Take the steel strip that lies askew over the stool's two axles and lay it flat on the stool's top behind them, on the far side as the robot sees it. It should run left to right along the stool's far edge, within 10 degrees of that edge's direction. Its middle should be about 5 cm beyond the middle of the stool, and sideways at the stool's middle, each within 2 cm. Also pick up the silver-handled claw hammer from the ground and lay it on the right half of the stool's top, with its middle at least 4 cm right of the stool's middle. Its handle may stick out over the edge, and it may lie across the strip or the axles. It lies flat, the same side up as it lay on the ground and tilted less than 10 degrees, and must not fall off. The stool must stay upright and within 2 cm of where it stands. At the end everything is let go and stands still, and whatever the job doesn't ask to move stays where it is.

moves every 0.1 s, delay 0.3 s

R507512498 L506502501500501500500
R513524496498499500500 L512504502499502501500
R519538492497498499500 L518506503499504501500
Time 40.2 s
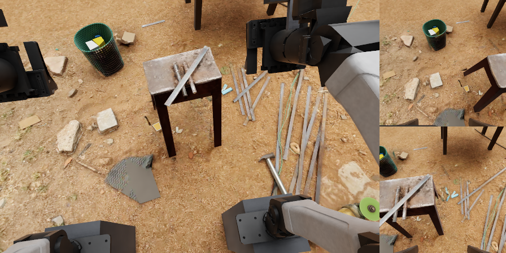C563 R546601337488567573599501516073 L418601319488567573599500516074

R522546491495498499500 L523509503498504501500
R518542492496497499500 L520510502497503501500
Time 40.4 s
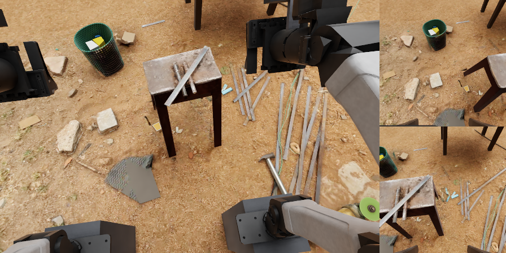C563 R547602337488566574599501516073 L419601319488567573599501516074

R516538494498496499495 L520513502496502501495
R516537495499495499495 L520516503496503502495
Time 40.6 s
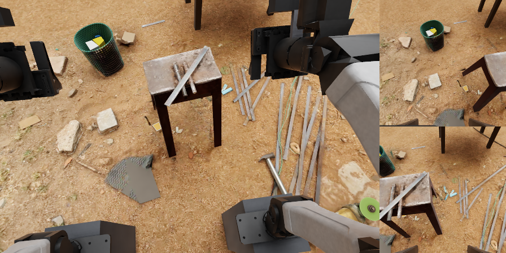C563 R551609335489569572599501514073 L423601320490567574599502512074

R515534495500495499500 L519518503495502501500
R516537494499495499500 L520519504495503501500
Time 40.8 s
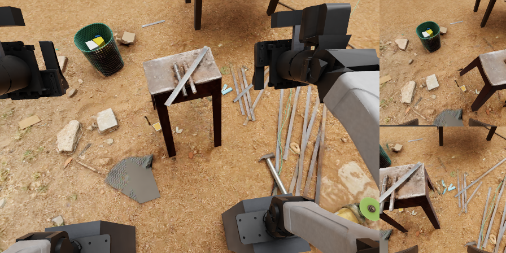C563 R554616334489571570599501515072 L426601320491566574600502509071

R517538494499495499500 L521521503494502502500
R516536495499495499500 L520520503494502502500
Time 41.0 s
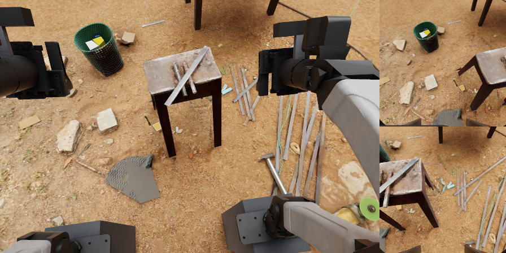C563 R558621333489571569599501515067 L430601321493567574600503506070

R517539494498495500500 L521520503495502502500
R516542495498495500500 L521519503495502502500
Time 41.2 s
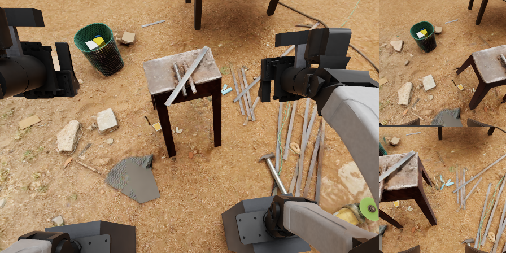C563 R561626332488572569599501516067 L433602322494567574600504504069

R515543494497496500500 L519518503496502501500
R515545492497495500496 L521519503496502501495
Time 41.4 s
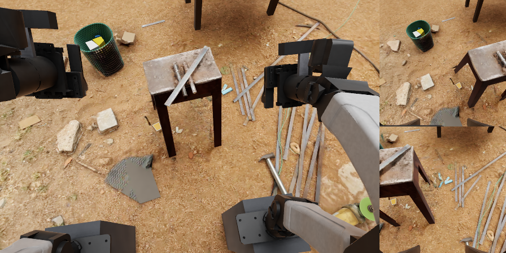C563 R564630331488572569599500517067 L437604322495569573600505502069

R515544493498495500500 L521519504496501501495
R515540494498496499500 L520519503496501502500
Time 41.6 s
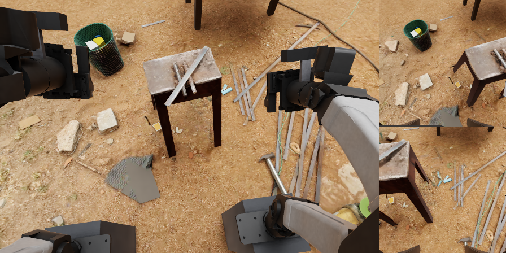C563 R567636330488573568599500517067 L440605323496569572600506499069

R515542493498496499500 L521519504495501502500
R515543493498495499500 L521518504496501502500
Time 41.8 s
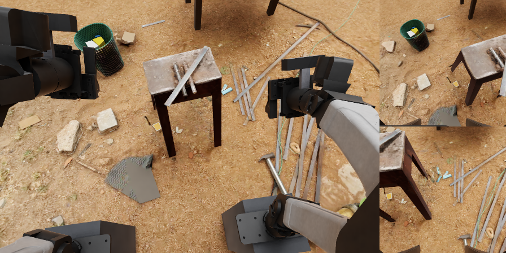C563 R570642329487573567598501518061 L443606323497569572600507498062

R515541493498496500500 L519516504496501502500
R515543491498496500500 L521514505497501501500
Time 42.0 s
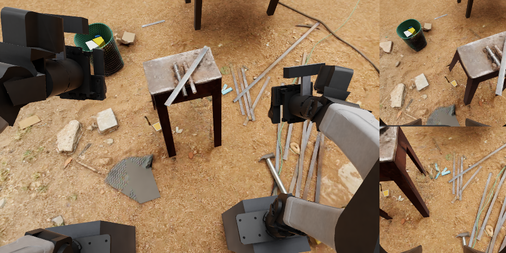C563 R572648328487575565598501519061 L447608324498570571600507496065

R514542492499495499500 L522513506498502501500
R513539492499495499500 L521512507
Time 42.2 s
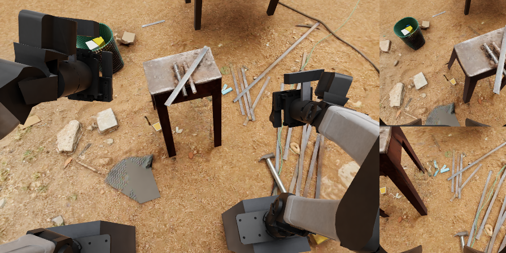C563 R576654328487576564598501519061 L450610324498572570599508494065

R513541492498495499496 L522513507497502501495
R514542492499495499500 L522514507497502502495
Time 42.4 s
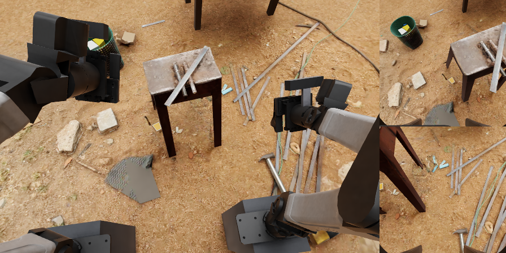C563 R578660327487576563598501520061 L453611325499572569599509492065

R512539492499496499500 L521513507497502502500
R512541490499496500500 L521515505497502502500
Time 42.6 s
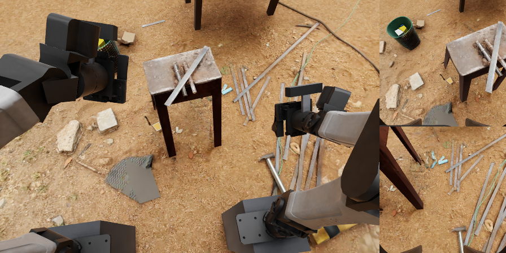C563 R581665326486577562598501521061 L456613325500572569599509490061

R512541491499496499500 L522516505497503502500
R512539492499496499500 L520515505497502502500
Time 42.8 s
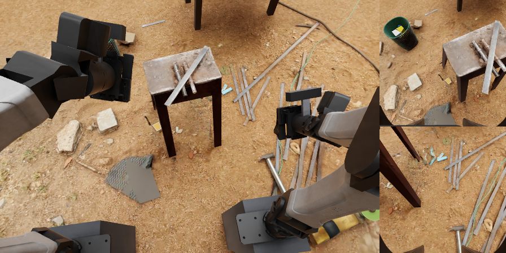C563 R584672325486578561598501521056 L460614327501573569599510488060

R512539492499496499500 L522516506497503502500
R514538496500496499500 L522517507497503502500
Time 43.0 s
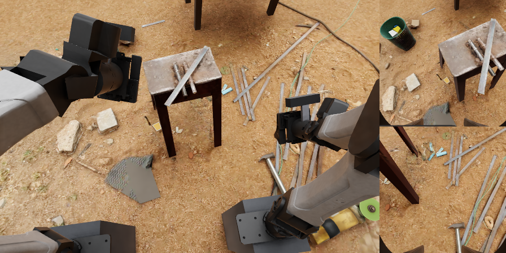C563 R586678324485579560597501522056 L463615327501573568598511486060

R515535498501496498500 L520516507497503502500
R515536498500496498496 L521517507497503502494
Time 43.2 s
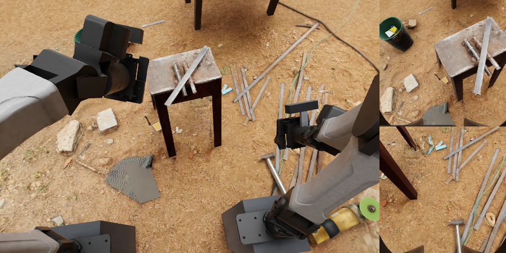C563 R587684322485580558597502523056 L466617328502574567598511484060

R514538496500496498500 L522518506497504502494
R512536496500496499500 L521517506497504502500
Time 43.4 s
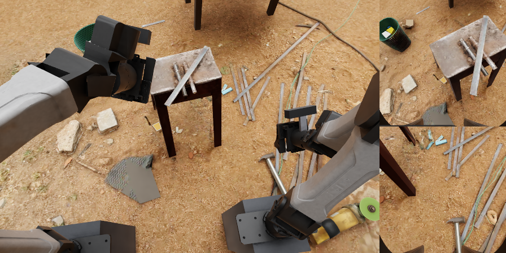C563 R590691321484581557597502524056 L469618329503575566598512482060

R512539493499497499500 L521519506497505503500
R511540492499496499500 L521520507496505503500
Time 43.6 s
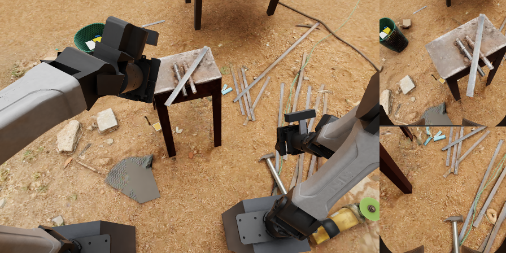C563 R593696321485581556597501525050 L472620330504575566597512480051

R509538493499496499500 L519520507497505503500
R508540492498496500500 L520521508496507504495
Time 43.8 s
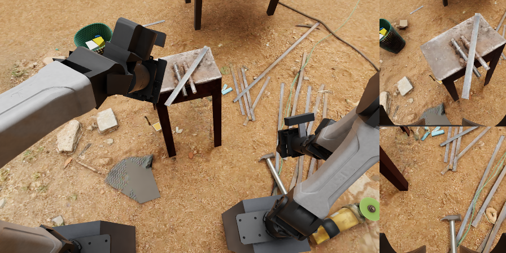C563 R595702320485582556597501525050 L475621331505576565597513478054

R507542491497496500500 L520523507496508504495
R506540491497497500500 L519522507496508504500
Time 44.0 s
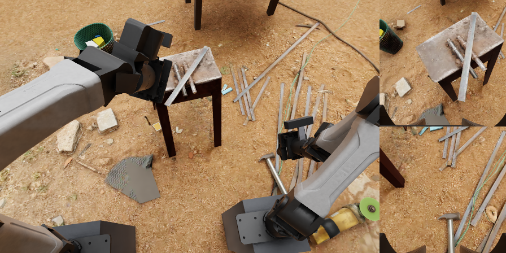C563 R598708320485582555596500526050 L478623333506576564596513476054

R505542488497497500496 L518524506495509504500
R503543486496497501500 L518525506494510504500
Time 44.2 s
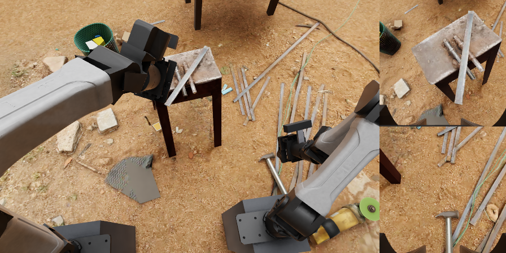C563 R600714320485583554596500528050 L480625334506577564595514474045

R503541487496497501500 L517524507495509504500
R501539487496497501500 L514523504495509503495
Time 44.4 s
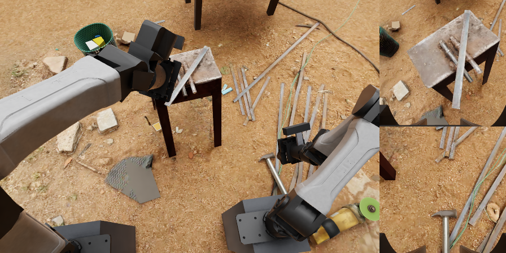C563 R601720320485583553596500528050 L482627336507578563594515471049

R498534486496498501500 L511522502495508503495
R496531485496498501500 L509520501495508503500
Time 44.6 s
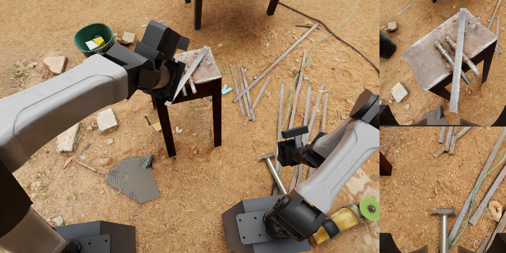C563 R604726319485584552596499529044 L484629338508578562593516468049

R495528484495498502500 L509518502496507503500
R495524485496499502500 L507517501496506502500
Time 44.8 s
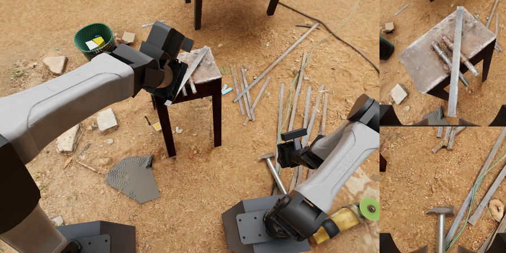C563 R605731320485584552595499530044 L485631338508579560592517465041

R495518486496499502500 L506516500496504502500
R492516485495499502500 L505515500496504502500
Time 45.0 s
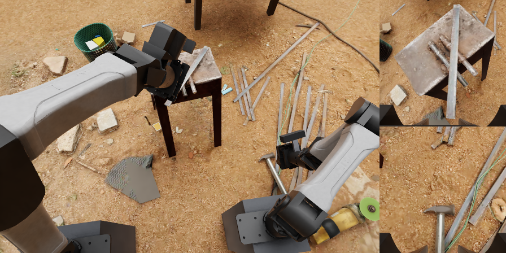C563 R605734319484584551595499531044 L486632339509580560591517463044

R490516483495499502500 L505515500496504502500
R490518483495500503500 L504516499496504502500
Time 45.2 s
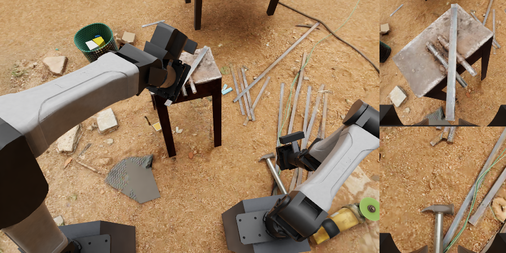C563 R607736319485584552595498531044 L486633340510580559591517461044

R489519482494500503500 L503518499496504502500
R491519482494500503500 L503518499496504502500
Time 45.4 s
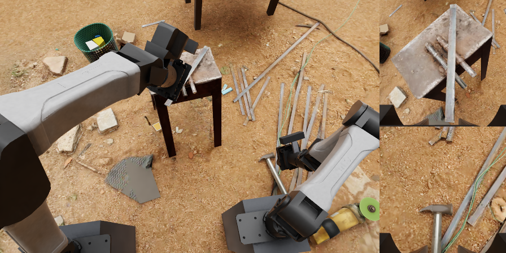C563 R607737320485584552595497532044 L487633340510580559590518461044

R491517483495500502500 L503518499496504502500
R491514482495500503500 L502516499496503502500
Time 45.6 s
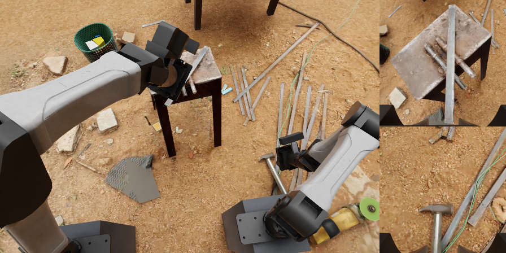C563 R607739319485584551595498532044 L487633340511580559590518460044

R489512481494500503500 L502515499496503502500
R490510483495500503500 L502514499497502502500
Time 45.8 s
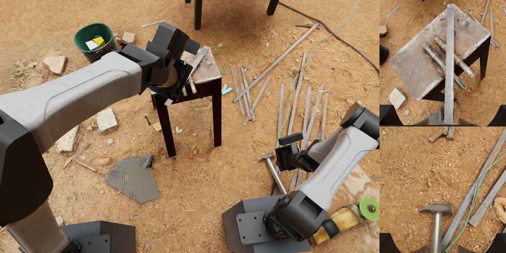C563 R607740320485584551595497532044 L487634340511580558589518459044

R490510484495500503500 L502514498497502502500
R489510483495500503500 L501513497497502501500
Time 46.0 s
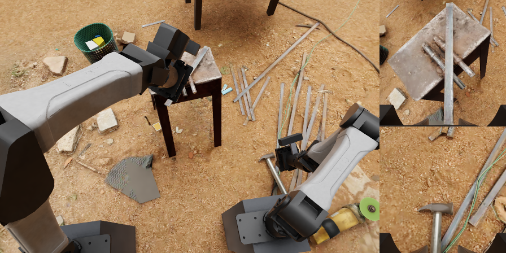C563 R607741319485585551595498532044 L487634341511581558589518458044

R488510483495500503500 L500508498
R489509484495500503500 L500504498
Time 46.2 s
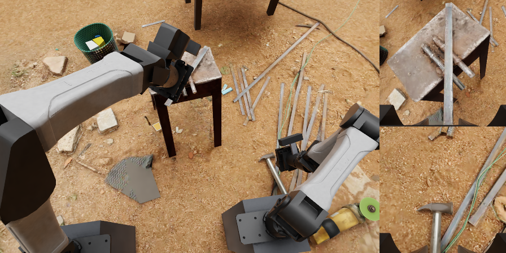C563 R607741319485585551595497532044 L488635341511581558589518457044

R491506488496500502500 L500503498
R495502493 L499503498
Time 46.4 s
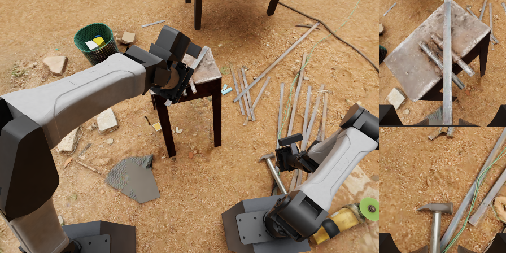C563 R607742318484585550595498532044 L488637340512582556588518456044

R498500497 L498502499
L498503498
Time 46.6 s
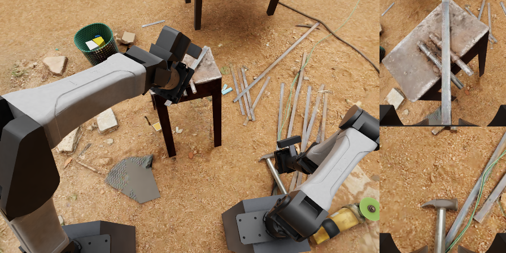C563 R605743316483586548595501533044 L488637340512582556588517456044

L498503498
R502499502 L499502498
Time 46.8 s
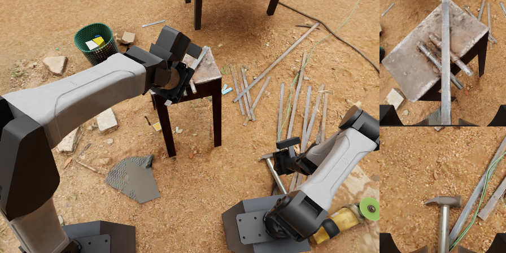C563 R604743315482587547595502533044 L488637341512582556588517456044

R501499502
R501499502
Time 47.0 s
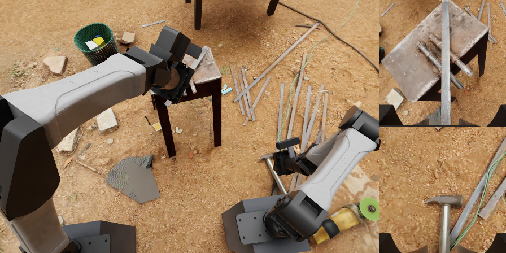C563 R604743315482587547595502533044 L488637340512582556588517456044

R501499502
R502499502
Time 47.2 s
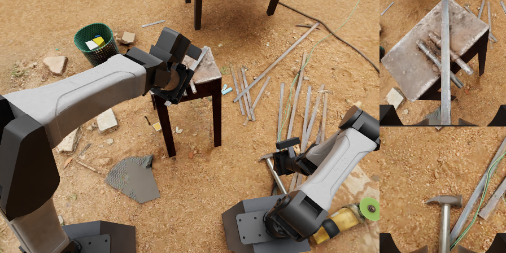C563 R604743314482587547595502533044 L488638340512582556588517456044

R502499502
R502499502
R503512500501502500500 L502506503
R505525499501504500500 L504512507
R505538498501505500500 L507519511
R503542495500505501500 L508523514499500501500
R501533497500504501496 L509520515
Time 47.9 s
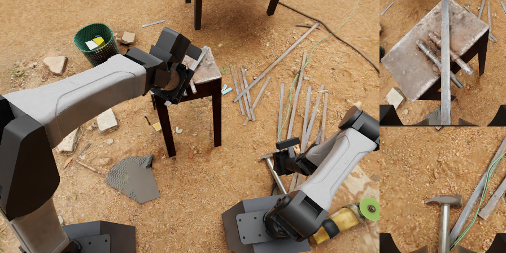C563 R605746315483586548595501532044 L488638340512582556588517456044

R502524500500504500500 L509512518
R504515503 L509503518504500498500
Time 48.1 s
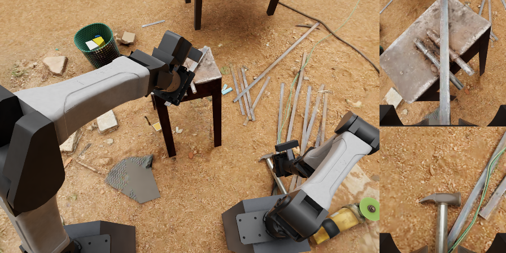C563 R605753314484586548595501530044 L488644341511584554588518455044

R504511504 L509498517505500497500
R503509503 L507498516505500497500
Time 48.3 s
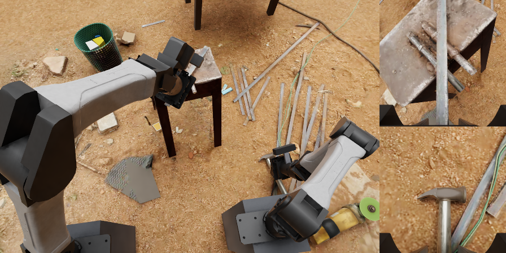C563 R605758313484587547596502529038 L489648342509585552587518455044

R500508501 L506499515504500498500
R499508500 L505500514503500498500
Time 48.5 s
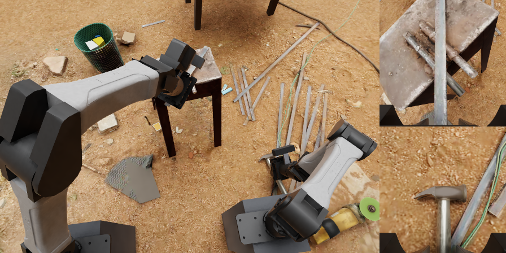C563 R606760313485587548596501529039 L490649343510585552587518455044

R499508500 L504500512
R499508500 L503498511
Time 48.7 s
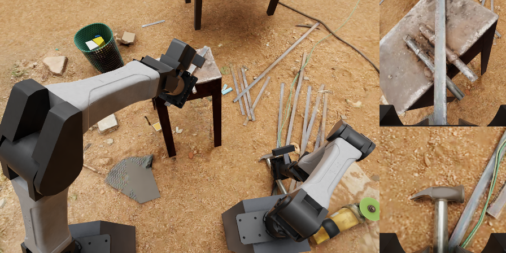C563 R606761314486586548596500528039 L490649344510584554587518455044

R499507500 L503496511
R499507500500501501461 L504496510503500498460
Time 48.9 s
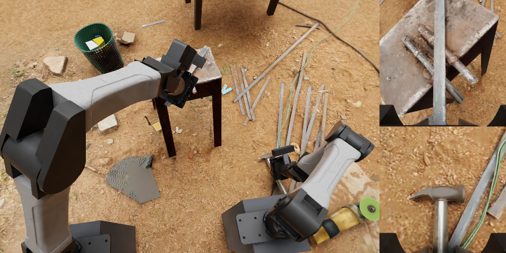C563 R606761314486586548596500528039 L491651345510584553587518455044

R499507500500501501461 L503495510502500499460
R497507499500501501472 L503495509502500499470
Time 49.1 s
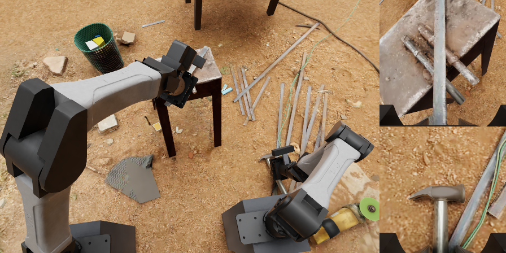C563 R606761314486586548596500528039 L491651345510584553588518455044

R496507498499500501478 L504496508502501499485
R496507498499500501479 L503496507502500499485
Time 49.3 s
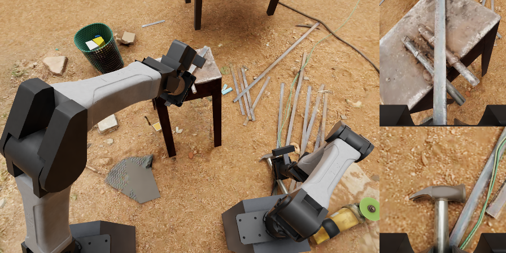C563 R607761314486586549596500528022 L490651345510584554588518455016

R496507498499500501479 L503496506502500499485
R496500499 L502491507502503499490
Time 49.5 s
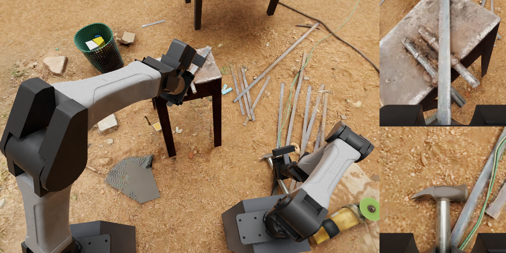C563 R607761314486586549596500528022 L491651346511584554587518455016

R496493499 L501486508503506499490
R495479500 L497480513505511500490
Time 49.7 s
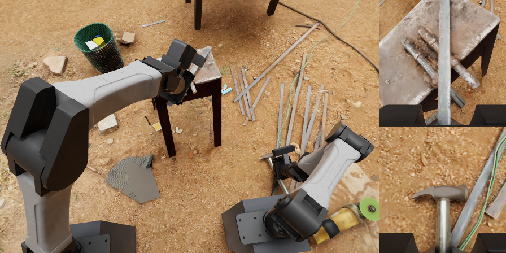C563 R607761314486586549596500528022 L491651346511583554587518455016

R496465503 L494475517506515500490
R498452511 L490473525508519500490
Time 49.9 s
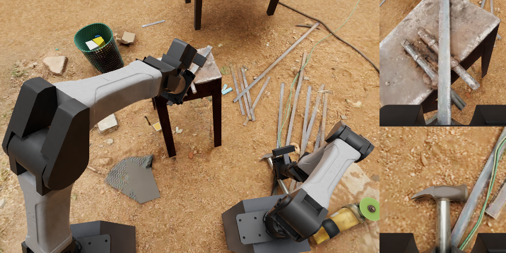C563 R607761314486586549596500528021 L491651347512583554586518453016

R508443529506500499490 L488471532509521500490
R518448541509500496490 L492472529509519499490
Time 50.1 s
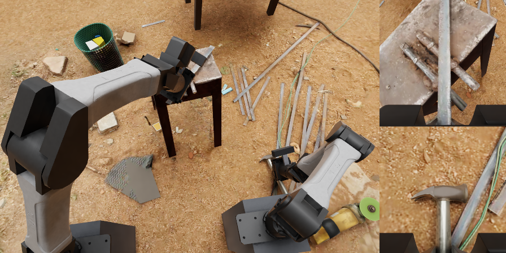C563 R603760309485588544596503527021 L490650348514584553583519448016

R520447549511500494490 L492476532510520499490
R514447547510500495490 L492484531509522499490
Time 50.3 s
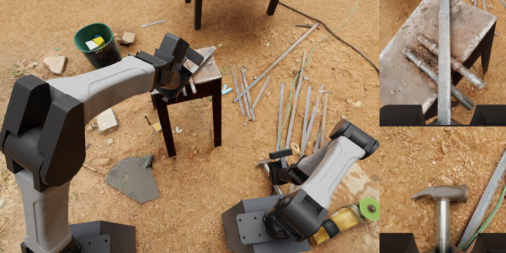C563 R598754305481590540596509527021 L487649351518583552578520441016

R508453540509500497490 L494489528508520499490
R500453535507501499490 L492492531508520499490
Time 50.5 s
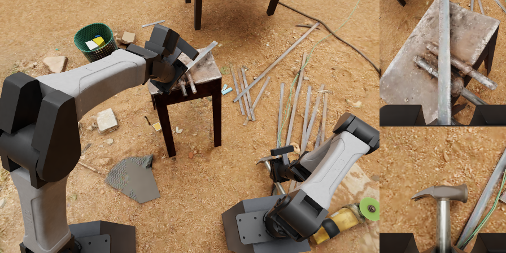C563 R601748309483589542596505527021 L484646356522581554574522436016

R498453534506501499490 L491493533509521499490
R499456532506501499490 L495492529508520499490
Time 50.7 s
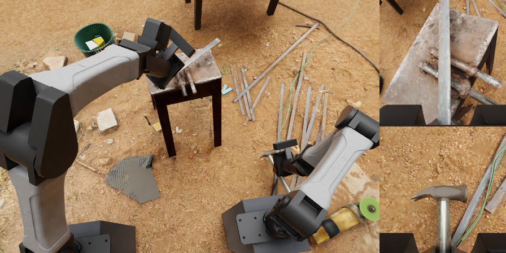C563 R601741313485589544596503528021 L481645360527580553567523430016

R501452537507501499490 L493491531508521499490
R502450539508501498490 L491491531508522499490
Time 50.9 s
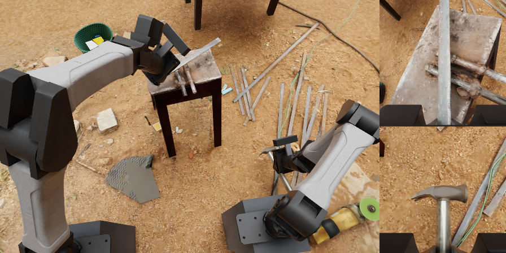C563 R599737314484589543596504528021 L478646364531580552561525425016

R502453536507501498490 L493492526507520499490
R500455534507501499490 L493496521505519500490
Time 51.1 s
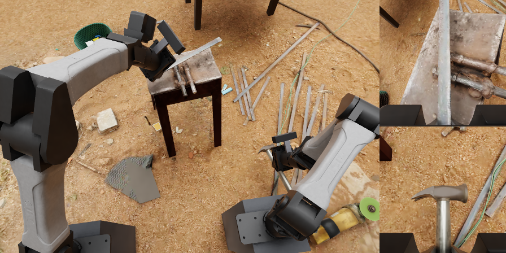C563 R597732316484589543596504528021 L476646369535578552555528421016

R500460532507501500490 L495499516504517500490
R499464527506501500490 L499500513503516499490
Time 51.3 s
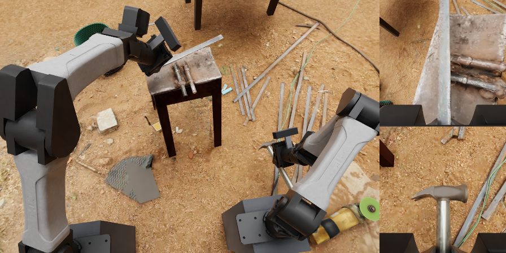C563 R596726319485589543596503528021 L473645375540576552547531418016

R499466525505501500490 L501500509502514499490
R500471524506501500490 L501499506501512499490
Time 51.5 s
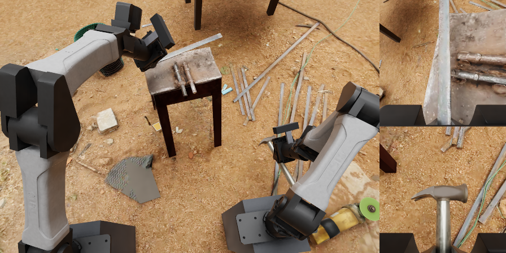C563 R596722321485588544596502528021 L471645379543575551541533415016

R501472524506500499490 L502498505501508499490
R502473524507500499490 L502499504500506498490
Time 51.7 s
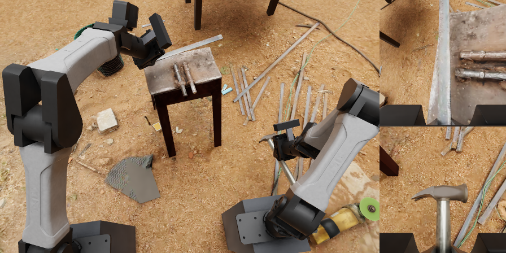C563 R595720322485589544596503528021 L470646381546574549536534413016

R502473525507500499490 L502500504500504498490
R503473526507500499490 L502501505500504498490
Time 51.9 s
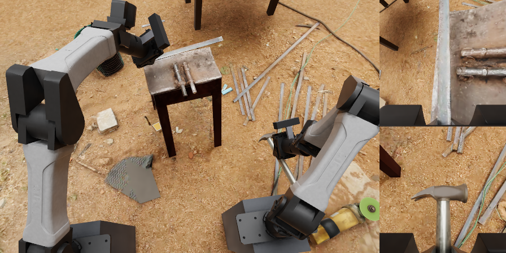C563 R594718322484589544596503527021 L469646383547574547532535412016

R503472527507500499490 L501502504499503498490
R503473527508500498490 L500501504499502498490
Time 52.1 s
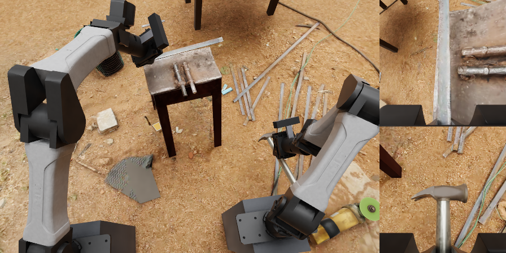C563 R594717322484589543596504527021 L469647384548574547531536412016

R504475525508500498490 L501499502
R504478524508500499490 L502497500
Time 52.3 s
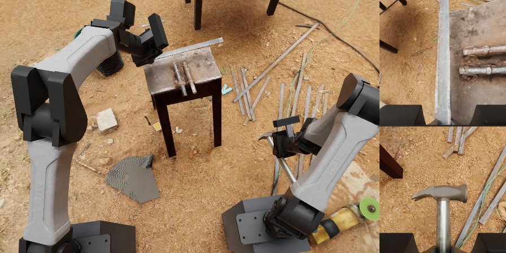C563 R593716323484589543596504527021 L469648385549574546530535411016

R505480523508500499490 L503496499500502498490
R505480523508500499490 L504495499500502498490
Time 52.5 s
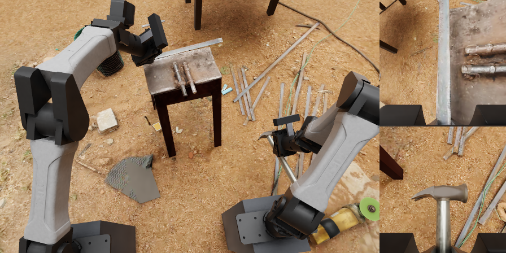C563 R593714324484589543596504527021 L468648386548574546530535411016

R506480523508500498490 L504496499500502497490
R506480524508500498490 L504495499500502497490
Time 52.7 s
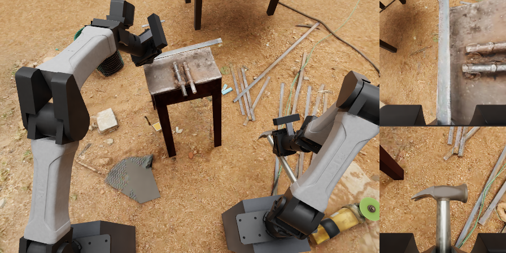C563 R593714323484589543596504527021 L468648385548575546530535411016

R505482523508499498490 L503496499
R504487518506499499490 L502496500
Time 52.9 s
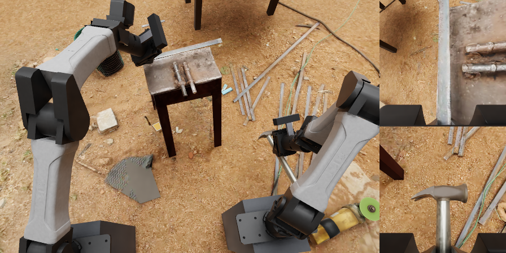C563 R593714324484589543596504527021 L468648385549575545530535411016

R502493512504499500490 L501496500
R500498506 L500497500
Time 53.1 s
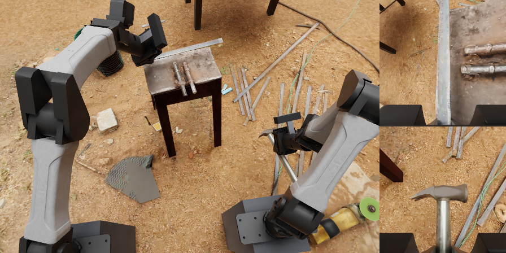C563 R594711326486588545596502527021 L469648385550574545529534411016

R500500505 L500497500
R501500504 L500497500
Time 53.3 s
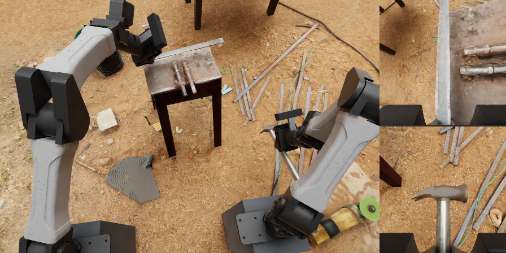C563 R594710328486587547596501527021 L469648385551574545529534411016

R501500504 L500498500
R501500502 L500498500
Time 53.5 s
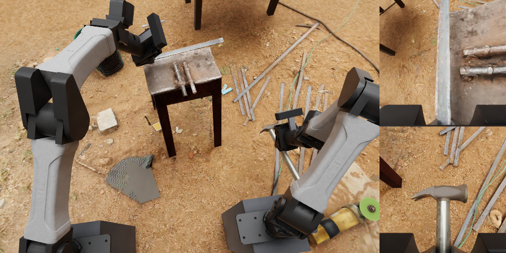C563 R594710328486587548596501527021 L469648385551574544529534410016

L500498500
R500502499 L499498500
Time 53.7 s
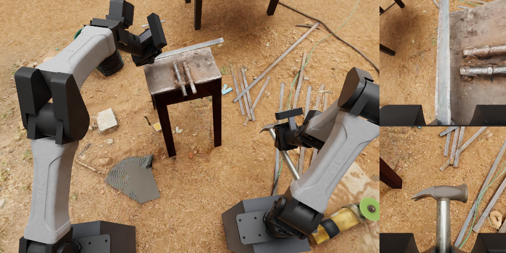C563 R594709329485586548596501527021 L469648385551574544529534410016

R500501499 L500498500
R500502498 L500498500
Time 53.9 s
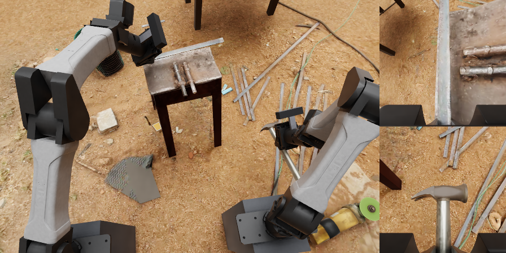C563 R594709330485586549596501527021 L469648385551574544529534410016

R500501499 L500498500
R500502498 L500498501
R500501499
R500501499 L500498500
R499501499
R496489504 L495502501501499503490
R492477509 L490505503502498505490
R488464514 L488506504503497507490
R487454518 L487505505503497507490
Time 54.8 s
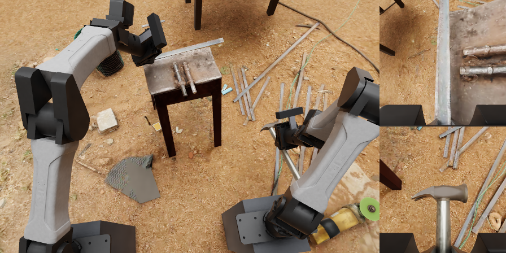C563 R594709330485586549596501528021 L469648385551574544529534410016

R490458515 L489501506504497506490
R490461509498503500490 L492498506504498504490
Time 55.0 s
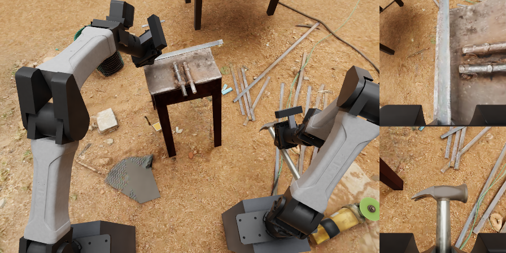C563 R592706332484586548596502529021 L468650385549575544529534410016

R489465504496504500490 L494499505503498503490
R489469502494504501490 L495498504503498502490
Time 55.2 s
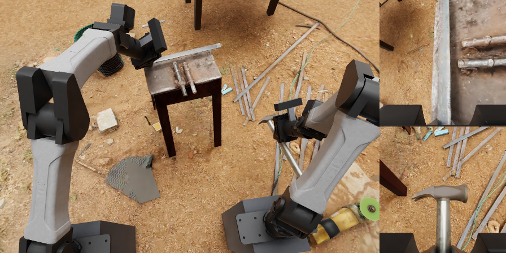C563 R590697337484584552595499531021 L467652385547576545529535411016

R489464507496503500490 L496496505503499502521
R489460512497503499490 L496496505503499502521
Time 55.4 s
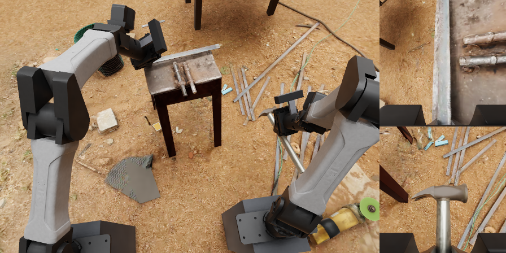C563 R588693339483584552595500531021 L467652385546577545529535411016

R492461513498504498490 L496496505503499502520
R491459516499504498490 L496498500
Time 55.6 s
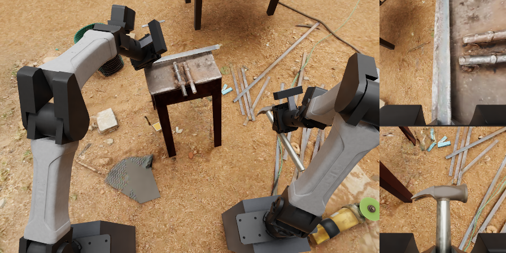C563 R586688339482585550595502531021 L467652385546576545529536411016

R490458517499504498490 L497499498
R491462514498504498490 L497498498
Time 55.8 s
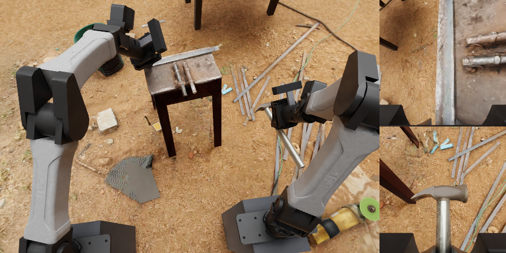C563 R583683341482585549595502531021 L466651386546575548529538412038

R488461514498504498490 L497498498
R486460515498504498490 L497497498
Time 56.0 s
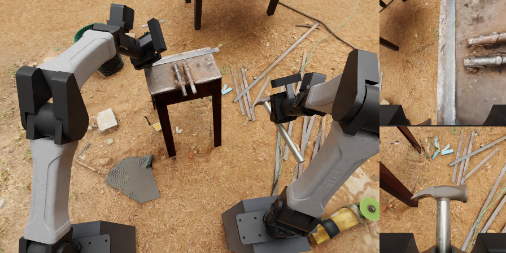C563 R581678344482585550595502531021 L466651386546575548529538412036

R488462514499504498490 L497497498
R485461516499504498490 L495494495
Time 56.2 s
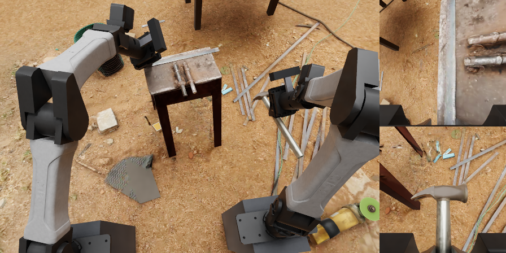C563 R578673347482585550595502532021 L466651386546575548529538412036

R484459517500504498490 L493491493
R486461516500505497490 L492490491
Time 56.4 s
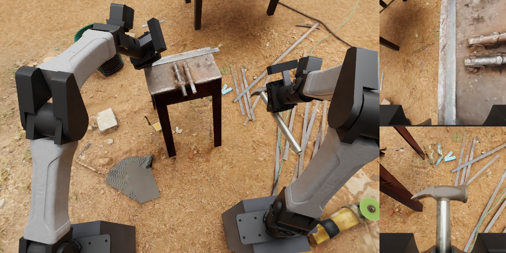C563 R575669349481585549595503532021 L466651386546575548529539412036

R482460518501504497490 L487487487
R480460519501505497490 L484487484498499502500
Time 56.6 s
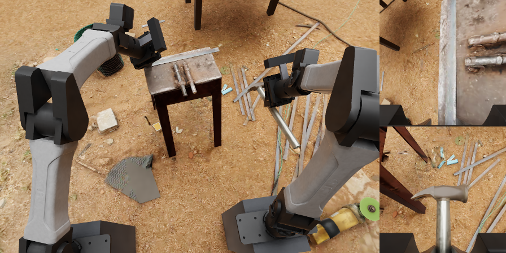C563 R572665352481586548595503532021 L466650386546575548529539413036

R482463518501505497490 L483490483497499502500
R480463519501505497490 L480487480497499501505
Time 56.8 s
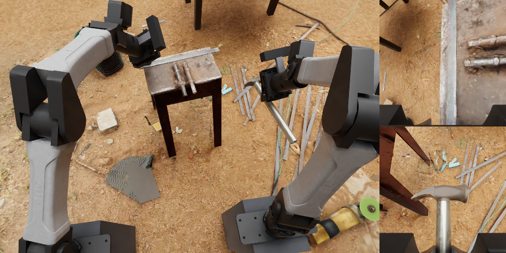C563 R568661354481586548595503533021 L465647385546574549529540413036

R478463519501505497490 L479486475497499501505
R481467517501505497490 L480488473496500501500
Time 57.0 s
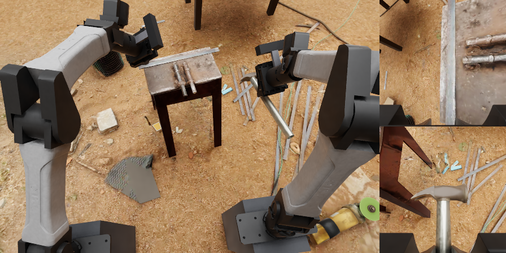C563 R563657357481586548594503533021 L463644383545574550529540413036

R477471518501505497490 L479486471
R474475518501505498490 L478486469
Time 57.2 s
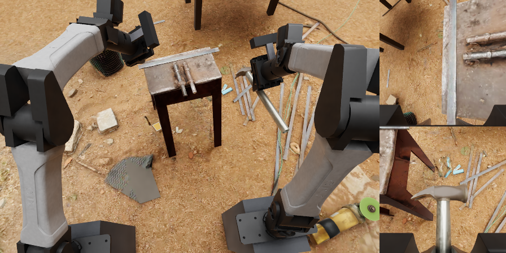C563 R559653360481586548594503533021 L460641380544575550530540413041

R477481516500506497490 L480491468497501500500
R474486517499505497490 L479490468497501500508
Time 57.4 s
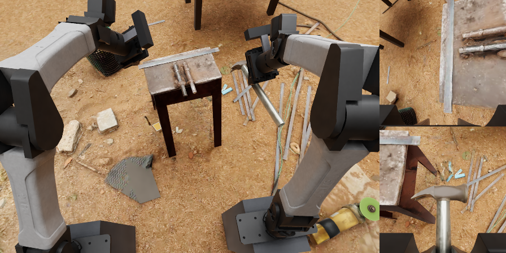C563 R554648363480585549594502533021 L457637377544574551530541414041

R473490518498506497490 L479489468497502500508
R476493516498506497490 L482491470497502500505
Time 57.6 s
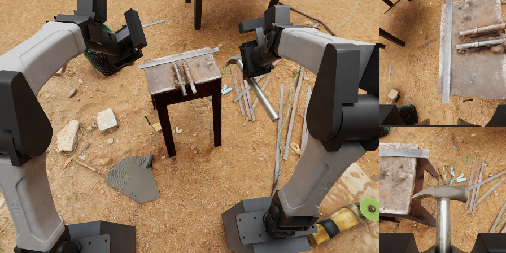C563 R548644365480584550594502534021 L453634372543575550530541414041

R473494516499506497490 L480490468496502500500
R471493517500506497490 L479491465496502499500
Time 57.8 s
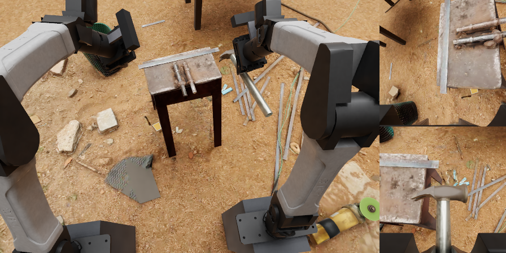C563 R543642368480584550594502534021 L449631368543574551530541414051

R474493517500506497490 L482495465495502499505
R473494519501505497490 L482496465494502499509
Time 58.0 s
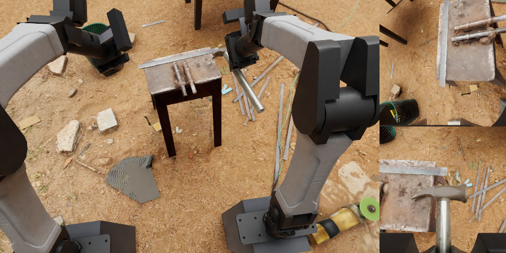C563 R537642370480585549594503534021 L446627365543574552530542415048

R475496517501506497490 L485497468494502500507
R478497516501506496490 L487499470494502500500
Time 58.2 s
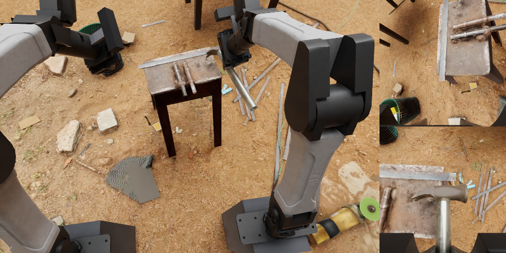C563 R531641372480585549594503534021 L442624360543573552531543415050

R486498512501506496490 L491503474494502499500
R490498511501506496490 L492504477494502499500
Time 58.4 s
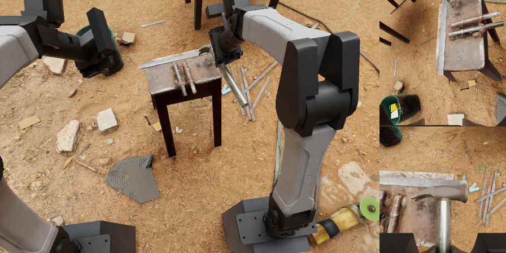C563 R526641374479585548594504534021 L439621357543573553531543415056

R494497510501506496490 L494506479493502499500
R496497511502506496490 L494507479493502499500
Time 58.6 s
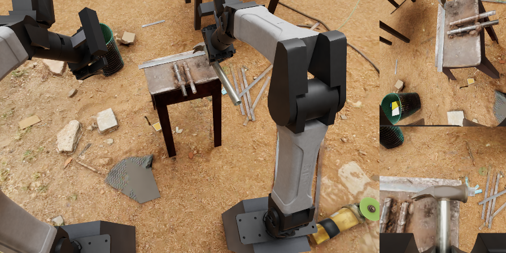C563 R521641375479585548594503534021 L437619354543573553530544415056

R496496511502505496490 L495507480493502499500
R496496510502505497490 L496507481494501499500
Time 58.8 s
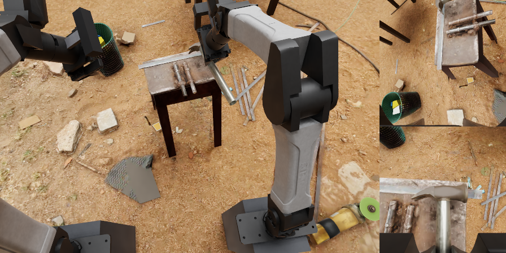C563 R519642375480586548594504534021 L436618352543573553530543415056

R499495509502505497490 L497507483494501499500
R502495508503504497490 L497507483494501499500
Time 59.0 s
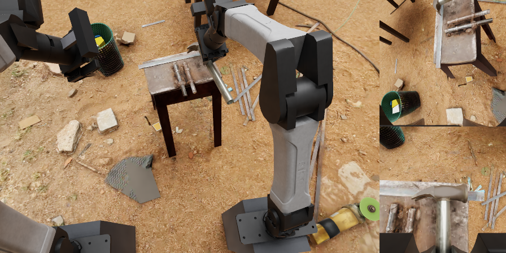C563 R517642376480586548594503533021 L434617350544573552530543415056

R505495506503504496490 L497507484494501499500
R505495507503504496490 L497507485494501499500
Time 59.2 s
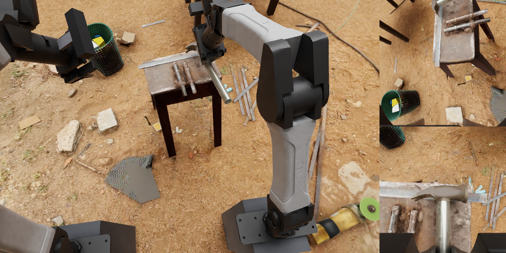C563 R516642377480586548594504533021 L434617349543573552530543415056

R505495507503504496490 L499509487494501499500
R505495507503504496490 L501510489494501499500
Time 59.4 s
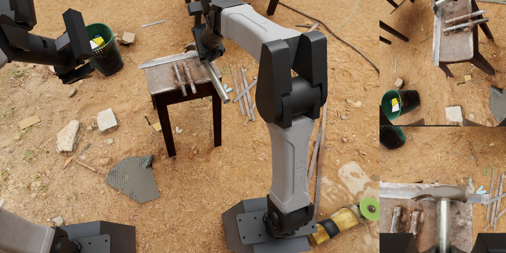C563 R516642377480586547594504533021 L433616348543573552530543415056

R504495506502504497490 L502511490494501499500
R503496505502503498490 L501511490494501499500
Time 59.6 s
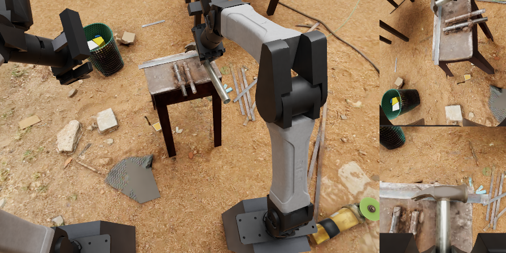C563 R516642377481586548594503533021 L432615347543574552530543415056

R502498503 L501511491494501498500
L501510492495501499500
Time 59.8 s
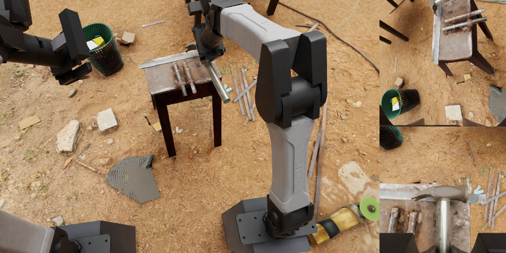C563 R517641378483585549595501531021 L432615347543574552529543415056

L501508495496500499500
L501506497
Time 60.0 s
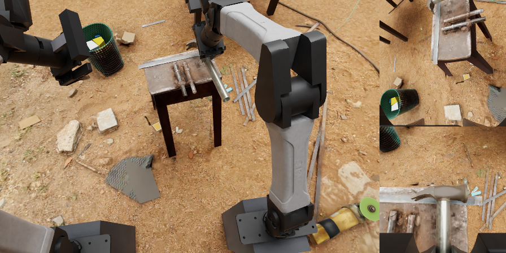C563 R517641378484585550595500530021 L432616346544574550529541414056

L501504499
L500503501
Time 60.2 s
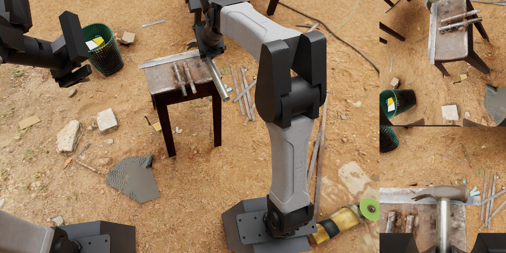C563 R517641378485585550596500529021 L433617345544575549529539413056

L500502501
L500502501
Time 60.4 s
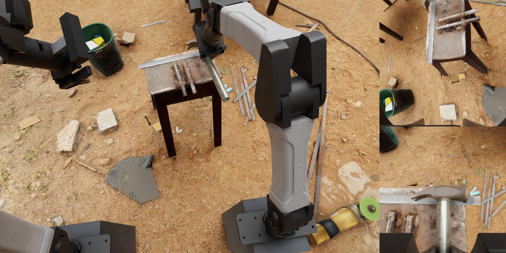C563 R517641378485585550596500529021 L433617344545575548529538412056

L500502502
L500502501
L500502502
L500502501
L500501501
L500501502
L500501502
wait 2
L500498501
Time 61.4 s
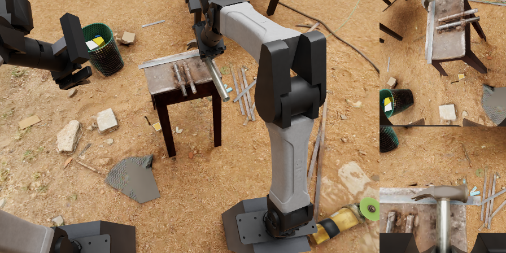C563 R517641378485585550596500529021 L433618344545576548529538412056

L500498501
R499508499 L500498501
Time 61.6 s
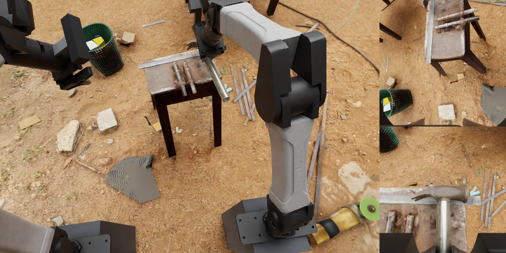C563 R517641378485585550596500529021 L433618344545576547529537412056

R498514499 L500498501
R498520499 L500498501
R498523498 L500498501
R498520499 L500498501
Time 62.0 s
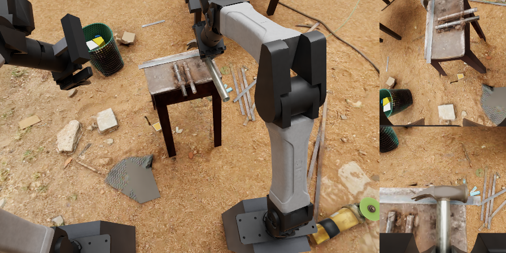C563 R517641379485585551596500529021 L433618344545576547529537412056

R498515500 L500498501
R498509502 L500498501
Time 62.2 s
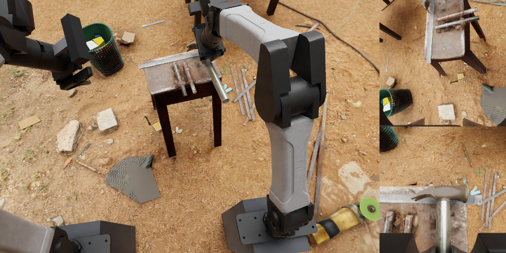C563 R517644378485585550596500529021 L433618344545576547529537412056

R498506503 L499498501
R498504503502499501521 L500498501
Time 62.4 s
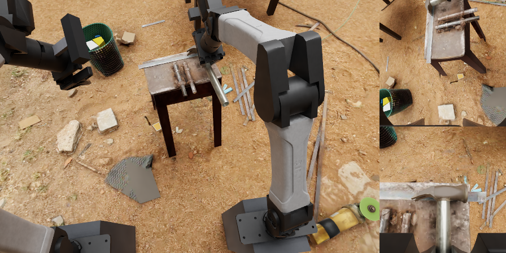C563 R517647377485586549596499530021 L433618344545576547530537412056

R498504502501499501521
R499505501501499501520
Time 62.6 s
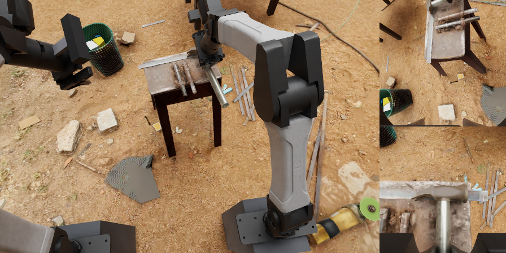C563 R517648377485586549596499530021 L433618344545576547530538412056

R501507495
R503510489495500498500
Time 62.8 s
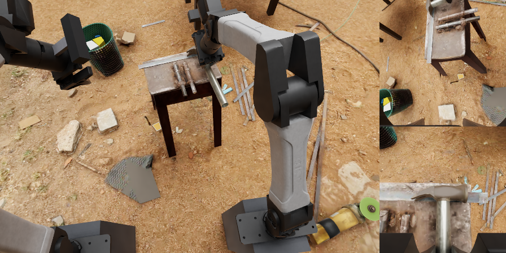C563 R516647379484584552596500530040 L433618344545576548530538412056

R504512486493500498500
R504512485493500498500
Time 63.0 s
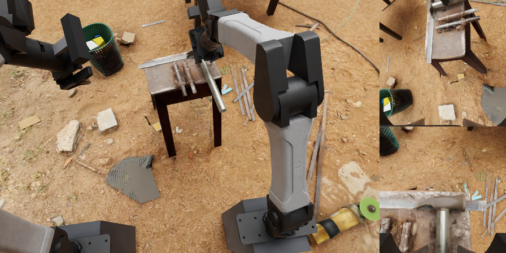C563 R516646382483582555596500530042 L433618344545576548530538412056

R504512485493500498500
R504503485494500498500
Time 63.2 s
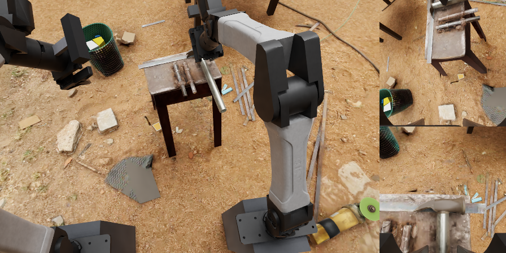C563 R516646382483582555596500530042 L433618344545576548530538412056

R504493485495500499500
R505476484497500499500
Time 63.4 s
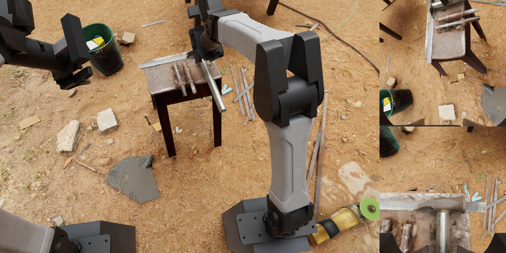C563 R516647381484583554596500530042 L433618344545576548530538412056

R506460483
R508448482501500500506
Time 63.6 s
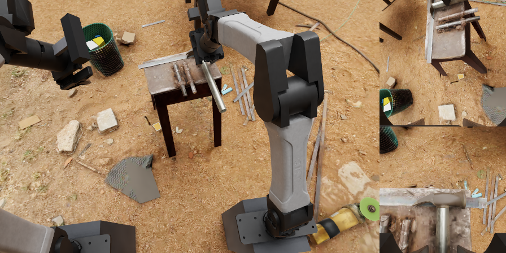C563 R517648379485585551596500530042 L433618344545576548530538412056

R510443482502500501506
R510452485502500501506
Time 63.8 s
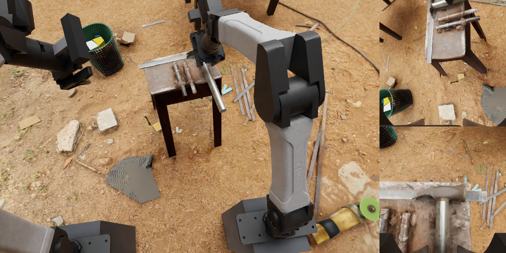C563 R518645376485586549596499530042 L433618344545576548530538412056

R510461487
R508477493
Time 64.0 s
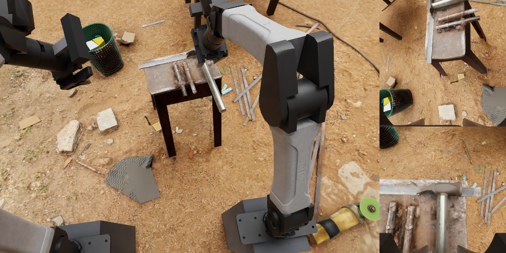C563 R519636373485586550596500530048 L433618344545576548530538412056

R506487497
R505492500
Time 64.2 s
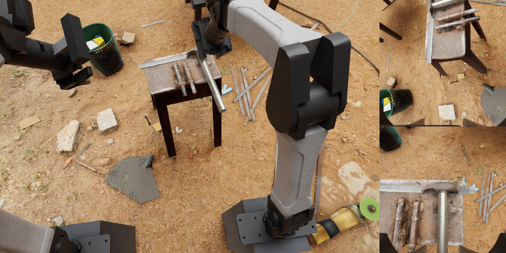C563 R519630370484585551595500530048 L433618344545576548530538412056

R504492503
R504492504
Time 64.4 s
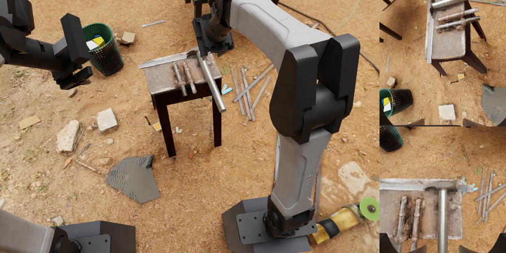C563 R520629369484585549595500530048 L433618344545576548530538412056

R504491505
R503492505
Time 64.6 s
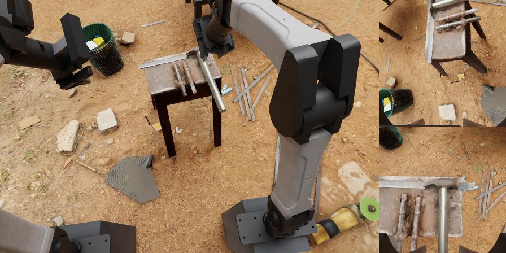C563 R520629368484586549595500530048 L433618344545576548530538412056

R503493504
R502496502
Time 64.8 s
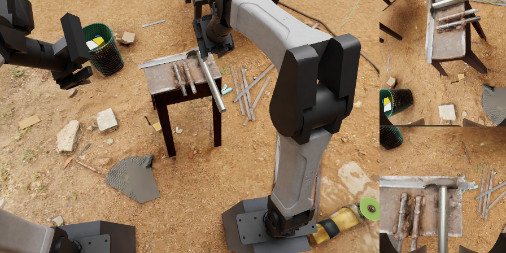C563 R520629368484586549595500530048 L433618344545576548530538412056

R500497501
R499498501
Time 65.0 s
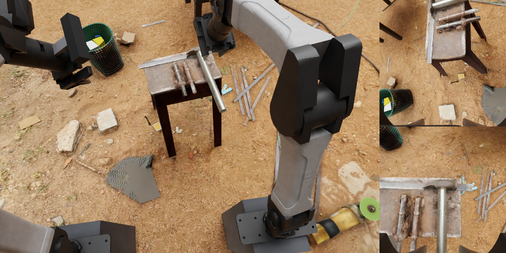C563 R521627369484585550595500530048 L433618344545576548530538412056

R499498500
hold
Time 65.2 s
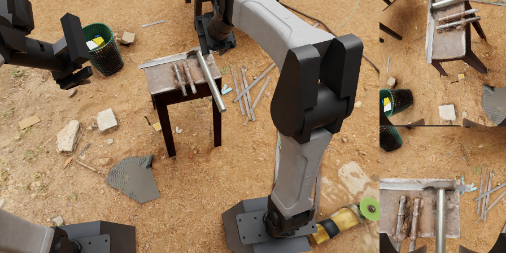C563 R521627369484585550595500530048 L433618344545576548530538412056

hold
hold
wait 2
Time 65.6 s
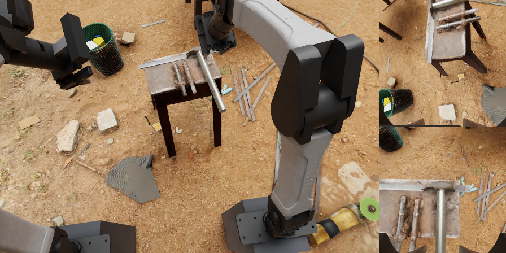C563 R521626369484585551595500530048 L433618344545576548530538412056

hold
hold
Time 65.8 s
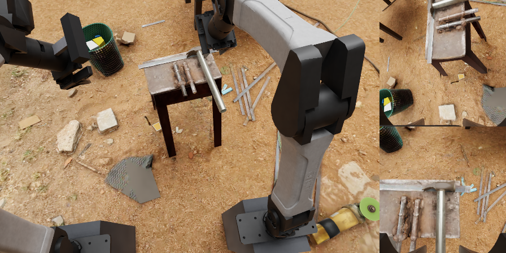C563 R521626369484585551595500530048 L433618344545576548530538412056

hold
hold
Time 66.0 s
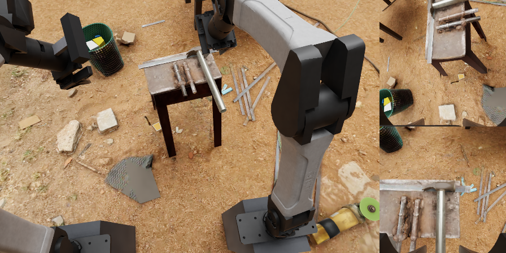C563 R521626369484585551595500530048 L433618344545576548530538412056

hold
hold
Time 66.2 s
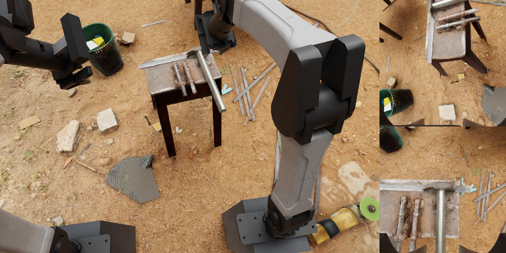C563 R521626369484585551595500530048 L433618344545576548530538412056

hold
hold
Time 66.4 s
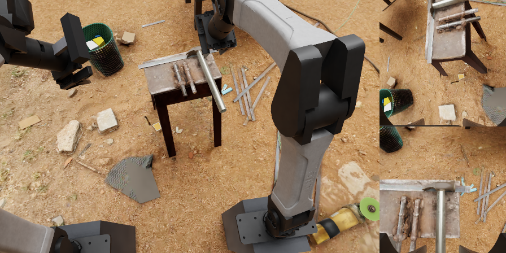C563 R521626369484585551595500530048 L433618344545576548530538412056

hold
hold
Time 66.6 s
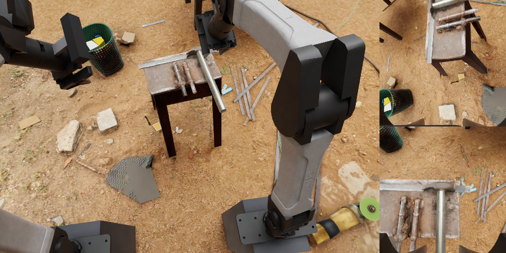C563 R521626369484585551595500530048 L433618344545576548530538412056

hold
hold
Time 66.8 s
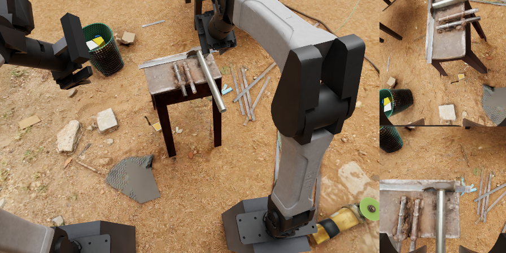C563 R521626369484585551595500530048 L433618344545576548530538412056

done
